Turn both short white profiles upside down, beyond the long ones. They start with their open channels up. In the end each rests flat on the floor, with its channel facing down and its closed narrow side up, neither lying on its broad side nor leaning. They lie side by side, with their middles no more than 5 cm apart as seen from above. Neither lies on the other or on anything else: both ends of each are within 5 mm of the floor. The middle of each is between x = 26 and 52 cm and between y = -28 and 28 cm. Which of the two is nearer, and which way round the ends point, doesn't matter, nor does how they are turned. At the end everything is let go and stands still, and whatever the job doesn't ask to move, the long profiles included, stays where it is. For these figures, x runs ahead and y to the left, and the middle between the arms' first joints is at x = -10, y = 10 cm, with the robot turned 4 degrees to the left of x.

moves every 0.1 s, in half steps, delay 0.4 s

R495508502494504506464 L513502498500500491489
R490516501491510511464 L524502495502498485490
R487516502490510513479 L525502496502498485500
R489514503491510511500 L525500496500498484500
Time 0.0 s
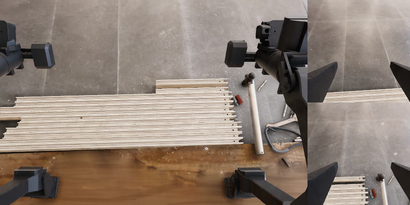C569 R568632345501561579600500499086 L415635343501567574600499499087

R489516503489512512505 L528502495499498481500
R486520501488512514500 L531500494502498480500
R488518500489512512500 L528502495501498482500
R487518502490512510500 L526502494501500482500
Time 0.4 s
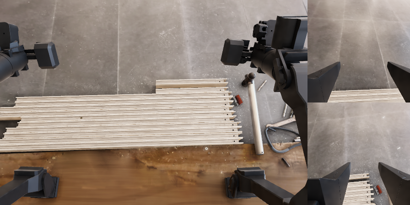C569 R566635345501565576600506494048 L419635342505566575600490501077

R489518503490514510500 L528502495499500481500
R486520504489514512500 L531500494499500481500
R489516503490512510500 L526498494498498483500
R489516503490514510500 L526500494498498483500
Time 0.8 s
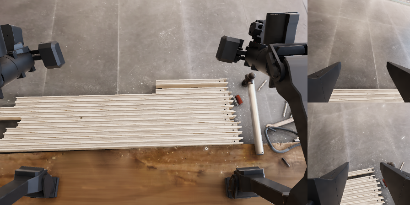C569 R564639345501571570598513485050 L424636341512565575598478503076

R487518502488516509500 L529500493499500481500
R487522502488516509500 L531502494497500480500
R488520500491514508500 L527502497498500483500
R489518503492514507500 L526502494498500483500
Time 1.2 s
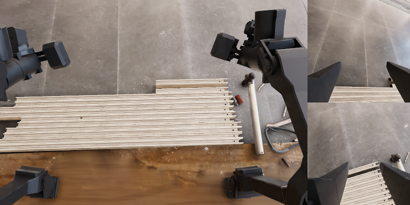C569 R561643346502577564595519475050 L430636340519564574594466505076

R487518502490516506500 L528502495496498482500
R487520502489518507500 L531500494496498479500
R489520503489516507500 L528498495496500482500
R489520503490514506500 L525500493495500484500
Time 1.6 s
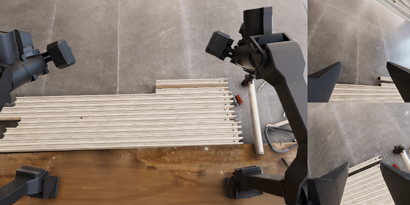C569 R559647346503582558591522464050 L436637339526563573589455507076

R487520502490516506500 L529502493494500483500
R487522502490518506500 L531500494495500481500
R488518505491518504500 L525500496495500484500
R489520503492518502500 L525502496495500484500
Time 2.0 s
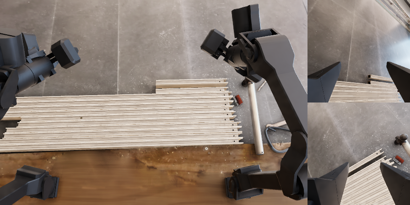C569 R556651347506586550585522452050 L441637338533561572583444509076

R487522502492518502500 L529502493494500483500
R489524503489520503500 L531502494492500482500
R489518503491516504500 L525500496494500483500
R489518503492516502500 L526502494493500484500
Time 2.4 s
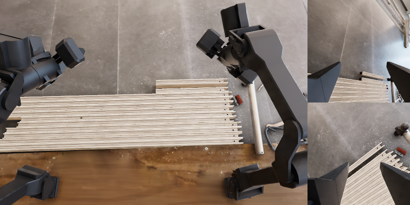C569 R554656347509590543578521441050 L447638337540560570575435512076

R490524501491518500500 L528502495493500484500
R489524503491522500500 L531500494492500482500
R489520503493518501500 L526502494493500484500
R489520503493518501500 L526502494491500483500
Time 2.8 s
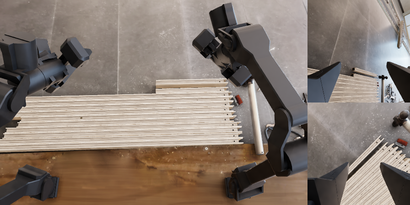C569 R551660348512593536570518431050 L452638336546558567567428516076

R489524503494520499500 L528502495491500483500
R487526502492522498500 L531500494491500483500
R489520503494518499500 L526500494492500486500
R490518501495518497500 L525502496490500485500
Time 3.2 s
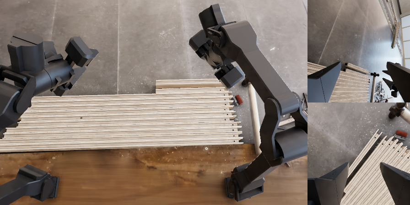C569 R549665348516595528561513421050 L458639335552556564559422521076

R489522503495520497500 L528502495490500485500
R491524504495522497500 L531500494489502482500
R490522501495518497500 L525500493490502485500
R492520502496518495500 L524502495490500485500
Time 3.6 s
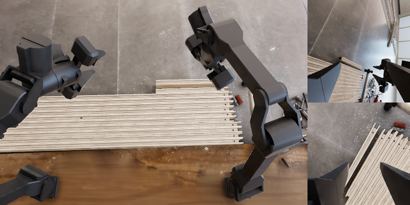C569 R546670348521595521550508414050 L463639334558554561550417526076

R491522504497518494500 L526502494489500487500
R491522504497518494500 L528502495489500487500
R492520502496516495500 L524500495491500488500
R495512502498512496500 L516500495493502492500
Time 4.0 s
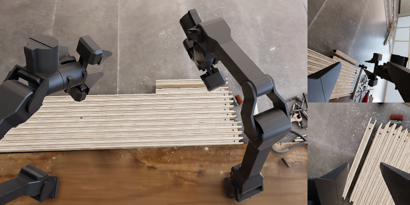C569 R544675349526596514538503408050 L468640333563552557541415533076

R496512502499512497500 L515500497493502492500
R495512502499512497500 L515500497493500492500
R495514502499512497500 L516500495493500492500
R495512502500510496500 L515500497495500493500
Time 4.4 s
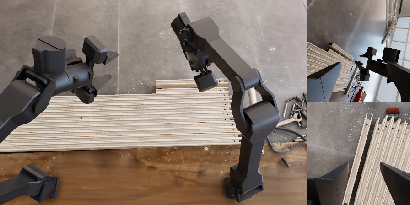C569 R542679349531595508527499404050 L473640332567551554534414539076

R496510502498510495500 L513500498494500494500
R497510501498508496500 L512502500494500494500
R495506502499506497500 L510500499496500495500
R496508500501506498500 L510500499496500495500
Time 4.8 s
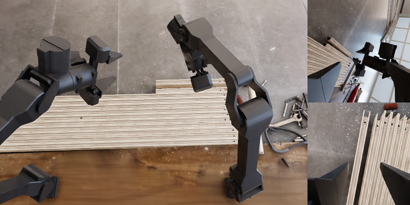C569 R541682349534594505520498402050 L476641332570550552529415543076

R499506502 L506498497
R499504502501506498500 L506500497498500496500
R497506501499506497500 L507498499498500496500
R497506501499506497500 L510498499496500495500
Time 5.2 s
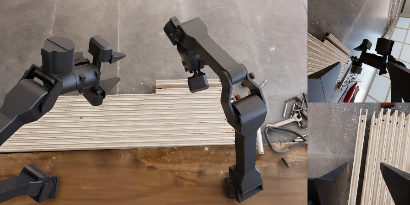C569 R540684349536593502515497401050 L478641331571549550526415546076

R496506502500506496500 L510498499496502495500
R496508502500506496500 L509500496496502495500
R497506501499506497500 L508498498496500495500
R497506501501506498500 L507500499
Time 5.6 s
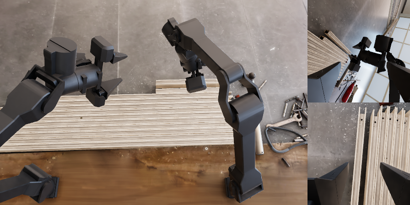C569 R539686350538593501511497401050 L480641331572549549524416548076

R497506501501506498500 L510500499496500495500
R497506501499506497500 L508498498
L504498500
hold
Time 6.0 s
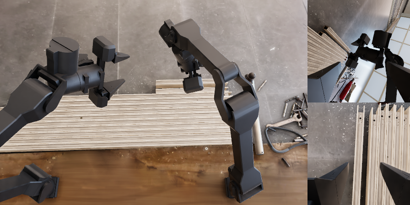C569 R539687350540592499507496400050 L482641331574548547521417551076

hold
hold
hold
hold
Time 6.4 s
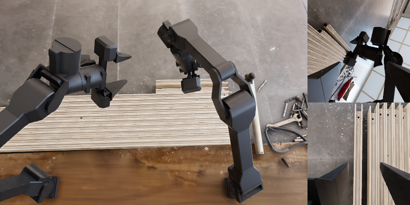C569 R538688350541591497504495400050 L483641330575548546520417553076

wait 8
R502502501
R502506501
R503510499
R503510499
R502510501
R503512499
R503508499
R503508499
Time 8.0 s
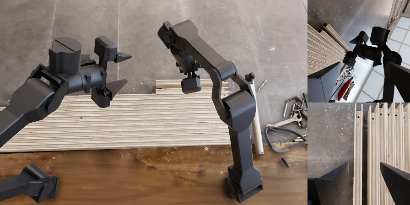C569 R539689350541591497504496400050 L483641330575547546520417553076

R500508500
R500512500
R500512500
R501512498
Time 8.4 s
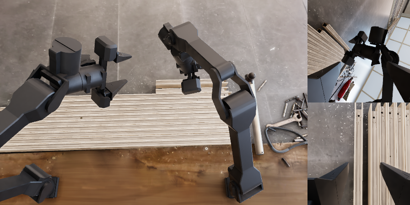C569 R539691350541591498503496400050 L483641330575547546520417553076

R503512499
R503508499
R501508498
R501510498
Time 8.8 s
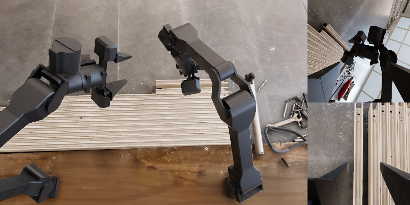C569 R539692350541591498503496400050 L483641330575547546520417553076

R501512498
R500510500
R500512500
R503512499
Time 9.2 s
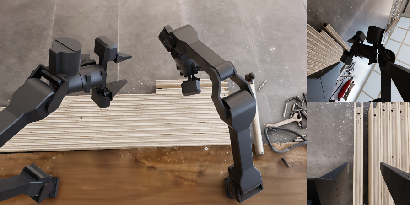C569 R539694350541591497503496400050 L483641330575547546520417553076

R503508499500502500500
R501508498
R500510500
R498512499
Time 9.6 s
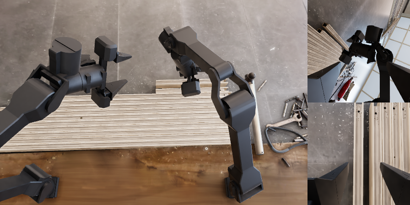C569 R539696350541591498503496400050 L483641330575547546520417553076

R500512500
R500508500
R503508499
R499510497
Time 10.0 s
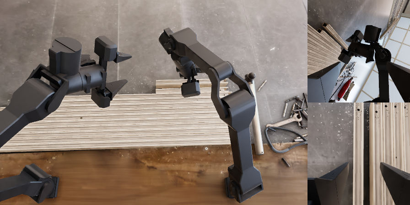C569 R539697350541591498503496400050 L483641330575547546520417553076

R500512500
R500512500
R501512498
R499512497
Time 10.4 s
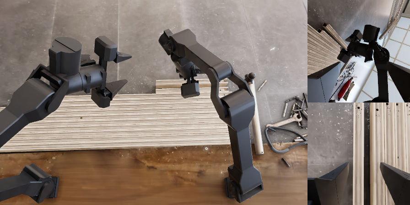C569 R539699350541591498503496400050 L483641330575547546520417553076

R501512498
R500508500
R500508500
R501510498
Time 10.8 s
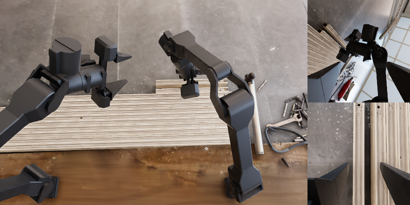C569 R539701350541591498503496400050 L483641330575547546520417553076

R501510498
R499512497
R500512500
R500500500
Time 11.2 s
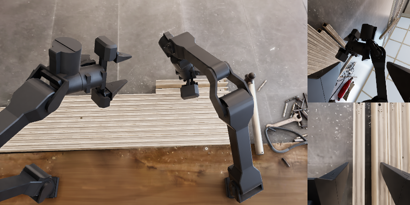C569 R539702350541591498503496400050 L483641330575547546520417553076

R500500500
R499504502
hold
R500504500502500501460
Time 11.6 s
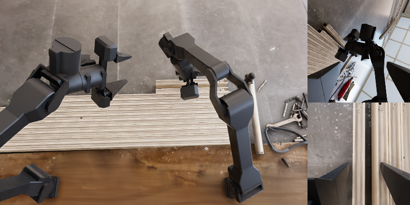C569 R540702350541591498503496400050 L483641330575547546520417553076

R501504498500500500460
R501504498500500500464
R501504498498500499480
R499506497498500499481
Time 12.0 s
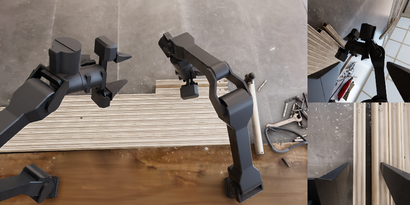C569 R539702350541591498503496400043 L483641330575547546520417553076

R499506497498500499481
R501506498
R501504498
hold
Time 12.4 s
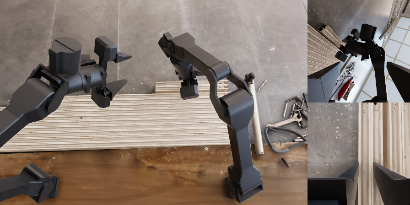C569 R539702350541591499503497400019 L483641330575547546520417553076

R501504498
R501504498
hold
R502506497
R499504497
R499504497
R501504498
hold
R501504498
R499506497
R499504497
R501504498
R502504497
R501504498
R499506497
R499504497
R502504497
R501504498
R501504498
R498504499
R499506497
R499504497
R501504498
R500486500
R499468502
R494446503511500509490
R490430501524500514490
R488434498530498519490
R486442492531498522490
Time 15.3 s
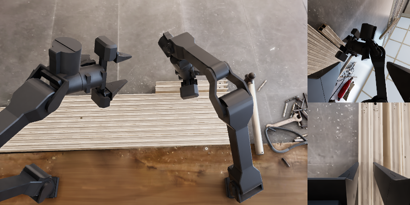C569 R539701350541591498503497400019 L483641330575547546520417553076

R484448484530498524490
R479448484530496524490
R478450483529494526490
R477452480528494527490
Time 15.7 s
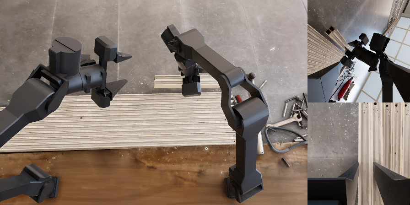C569 R538689350532594512503512401019 L483641330575547546520417553076

R474456476527492529490
R474456476525492528490
R471458474525490528490
R468458475524488530490
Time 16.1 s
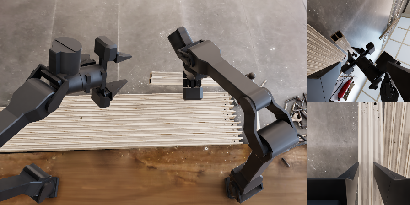C569 R534679346515594532502532405019 L483641330575547546520417553076

R469460473524488530490
R468460475523486529490
R468462475523486529490
R467460477523484529490
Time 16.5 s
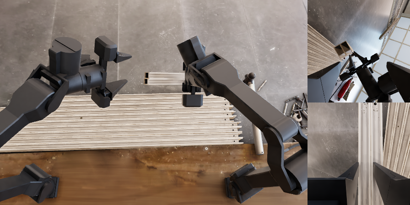C569 R529671341494587548499548412019 L483641330575547546520417553076

R464462478523484529490
R462460478523482529490
R462462481523482529490
R462460481521480528490
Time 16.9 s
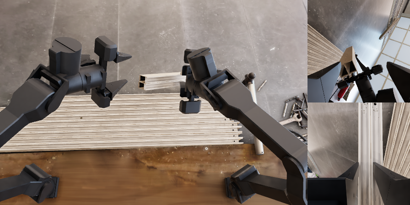C569 R523664336473576559495561421019 L483641330575547546520417553076

R463458484522480526490
R461458487524480527490
R462460490524480527490
R461458492523478524490
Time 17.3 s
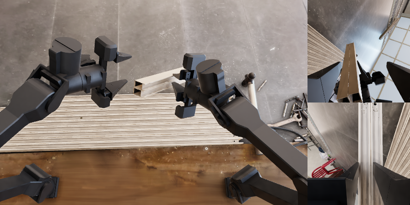C569 R516658332452559565491571430018 L483641330575547546520417553076

R461456496523478524490
R460458498524476523490
R467462502521480519490
R473468503519484515490
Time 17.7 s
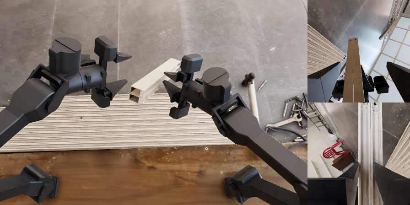C569 R508651330434538564486578439018 L483641330575547546520417553076

R485482503509492508490
R494492499
hold
R502494501
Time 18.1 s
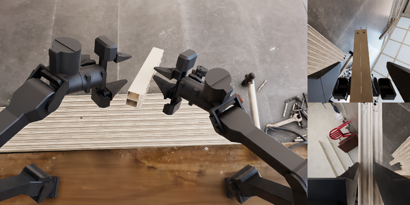C569 R501644330420519558483584449018 L483641330575547546520417553076

R500496500
R498496499
R500496500
hold
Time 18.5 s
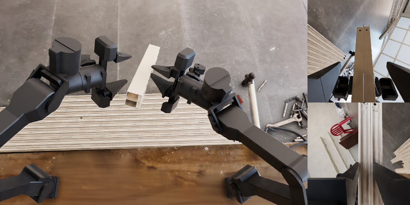C569 R499643331419516556482585450018 L483641330575547546520417553076

hold
hold
hold
hold
L511500501501502498500
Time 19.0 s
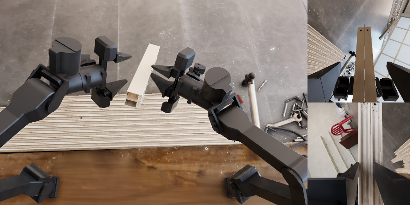C569 R499642331419515556482585451018 L483641330575547546520417553076

L524502502503504499500
L525502500
L522504501502504501500
L525502500501506498500
L522504501
L525506500500506500500
L527506501502506501500
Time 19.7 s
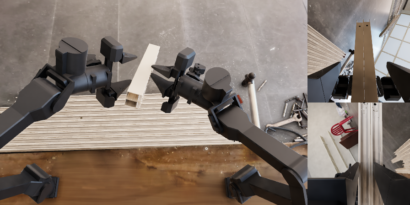C569 R499642331419515556482585451018 L487641330576547545521416551076

L523504499
L520504497501504498500
L521506500
L514506499500502500460
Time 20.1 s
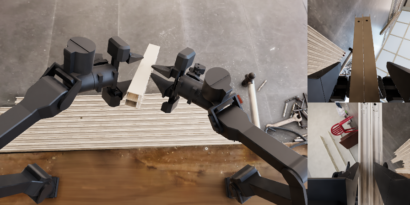C569 R499642331419515556482585451018 L491642331578546542522416550076

L505504498500502500460
L500502500500502500460
L500502500499500502461
L499498502502500501465
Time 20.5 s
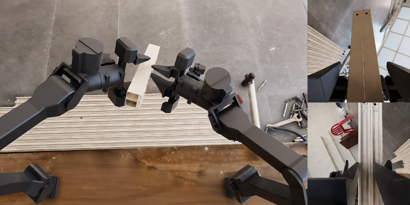C569 R499642331419515556482585451018 L496643330579545541523416548069

L500500500500500500466
L499500502500500500466
R500500500500500500514
R502500501500500500509
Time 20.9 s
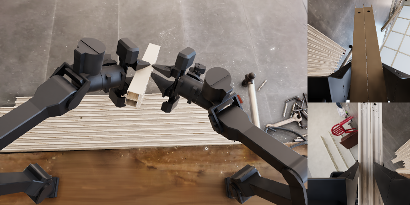C569 R499642331419515557481585451018 L496644330580546540524416548036

R500500500500500500508
R500498500500500500495
hold
hold
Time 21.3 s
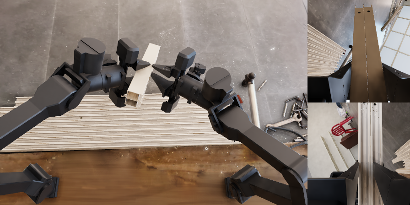C569 R499642331419515557481585451025 L496644330580546540524416548036

hold
hold
R511502497
R522504494
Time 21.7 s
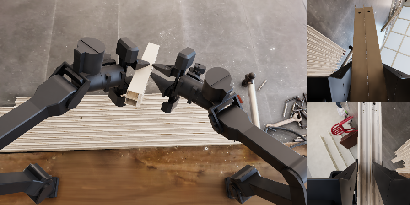C569 R499642331419515556481585451025 L496644331579546540524416548036

R525504493
R522492494500504500500
R519484495
R518480496500506500500
R518480496
R514482496500504500500
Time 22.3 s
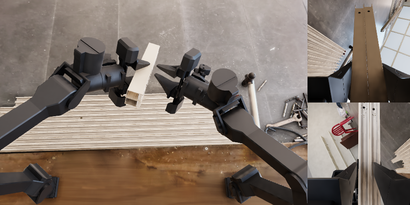C569 R503642330419515557481585451025 L496644331579546540524416548036

R513484498
R511486497500504500500
R511488497
R508490498500502500500
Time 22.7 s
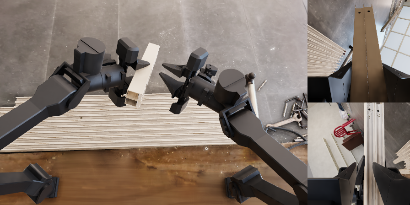C569 R507638329421515560480585452025 L496644331579546540524416548036

R508490498
R506490497500502500500
R507490499
R507492499500504500500
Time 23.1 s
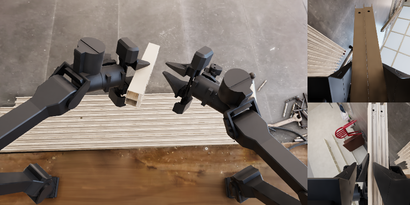C569 R509635328422515561479585452025 L496644331579546540524416548036

R505494498
R504496498
R506492501
R505492498499502502500
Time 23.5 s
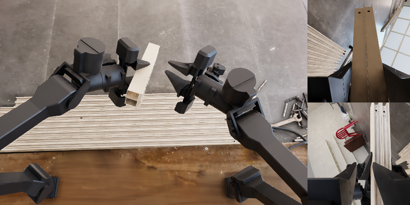C569 R510633328423515562478585453025 L496644331579546540524416548036

R505492498
R505494498
R505494498
R505492498498502499500
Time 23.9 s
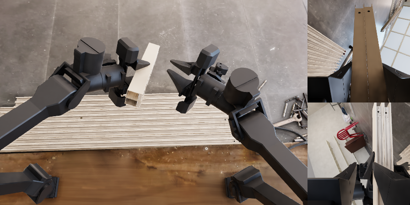C569 R511632328424514563477585453025 L496644331579546540524416548036

R505492498
R503496499
hold
hold
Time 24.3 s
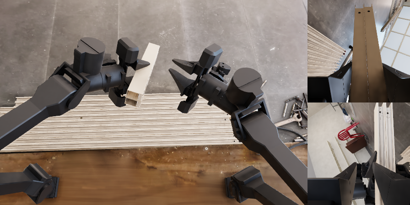C569 R512630327424514564477585453025 L496644331579546540524416548036

hold
hold
L501502503
L502506513506500506490
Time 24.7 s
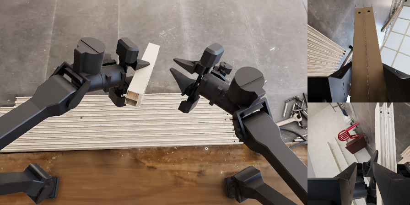C569 R513629327425515564477585453025 L496644331579546540524416548036

L504514525514500512490
L504520541520500518490
L506528554524500523490
L506534563527502529490
L506544570529502535490
L503550575531504538490
L500560581533506544490
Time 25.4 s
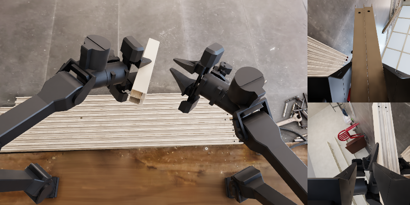C569 R513629327425515564477585453025 L497648336575549544532414540036

L498566581532508548490
L495574582530508552490
L490576582530510552490
L488580578528512552490
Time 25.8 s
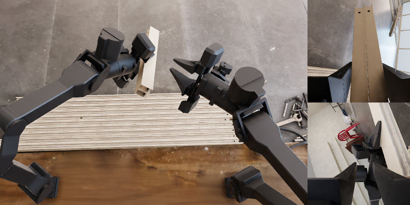C569 R513629327425515564477585453025 L498658350564557552554419522036

L486582573525514553490
L483580566522514554490
L483578559520512550490
L480574551516512548490
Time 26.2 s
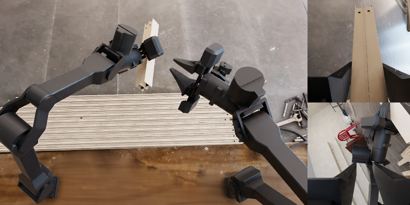C569 R513629327425515564477585453025 L496673366548565559580440500035

L480568544513512542490
L482558536510510535490
L484548528507510529490
L489536519503506523490
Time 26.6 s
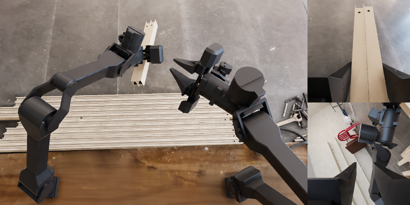C569 R513629327425515564477585453025 L493690378531570564595473484035

L493520512504504514490
L497506505502502505490
hold
hold
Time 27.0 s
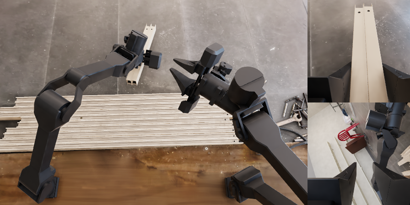C569 R513629327425515564477585453025 L489702384520573566597497474035

hold
hold
L499502502
L500506500
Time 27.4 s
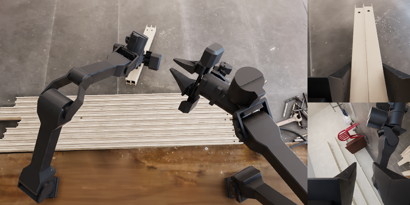C569 R513629327425515564477585453025 L489703385518573566596501473035

L500510500
L499508502
L501508498
L501510498
L499510497
L500508500
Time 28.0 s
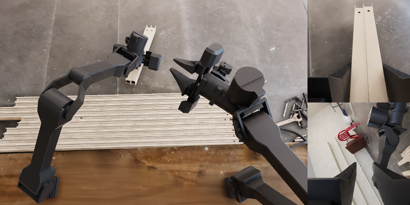C569 R513629327425515564477585453025 L489704385518573566596501473035

L500510500
L500508500
L501512498
L500510496
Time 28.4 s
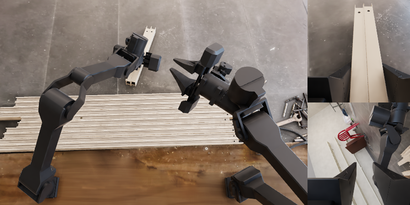C569 R513629327425515564477585453025 L489706385518573566596501473035

L498512496
L499514497
L499516497
L499514497
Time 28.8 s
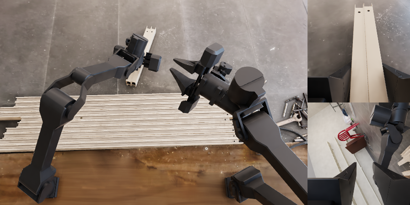C569 R513629327425515564477585453025 L489707385518572567596500473035

L500500500
L500500500500500500490
L498506499
L499506497
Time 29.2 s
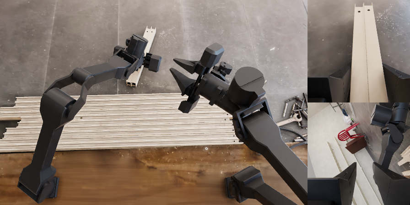C569 R513629327425515564477585453025 L489707386519572567596500473035

L498508496499500502520
L501506498499500502520
L499506497497500501519
hold
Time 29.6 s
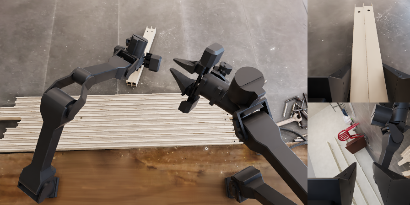C569 R513629327425515564477585453025 L489707386519571567596500473035

hold
hold
hold
hold
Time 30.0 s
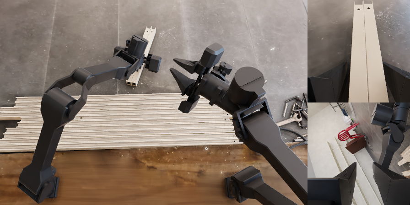C569 R513629327425515564477585453025 L489708385518572567596501473054

L499474497
L497450494
L495424481
L492412473
L491424467
L493436468
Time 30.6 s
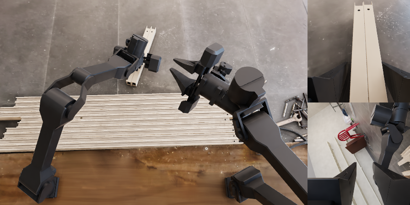C569 R513629327425515564477585453025 L489706385518572566596501473053

L495468481
L498490495
hold
hold
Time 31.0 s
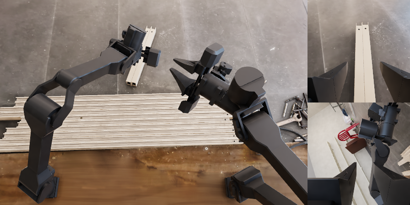C569 R513629327425515564477585453025 L487689381518572567596501473053

hold
hold
hold
hold
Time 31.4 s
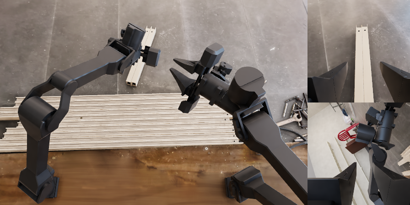C569 R513629327425515564477585453025 L487686379518572567596501473053

hold
hold
hold
hold
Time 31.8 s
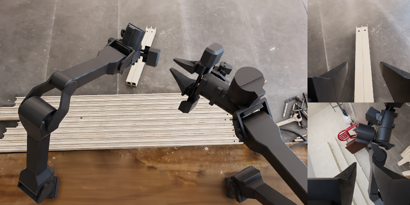C569 R513629327425515564477585453025 L487686379518572567596501473053

hold
hold
hold
hold
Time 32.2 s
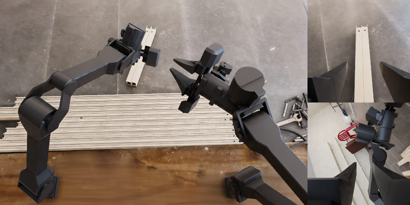C569 R513629327425515564477585453025 L487687379518572567596501473053

hold
hold
hold
hold
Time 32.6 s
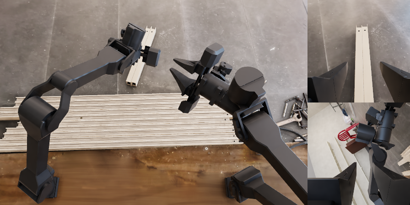C569 R513629327425515564477585453025 L487687379518572567596501473053

done
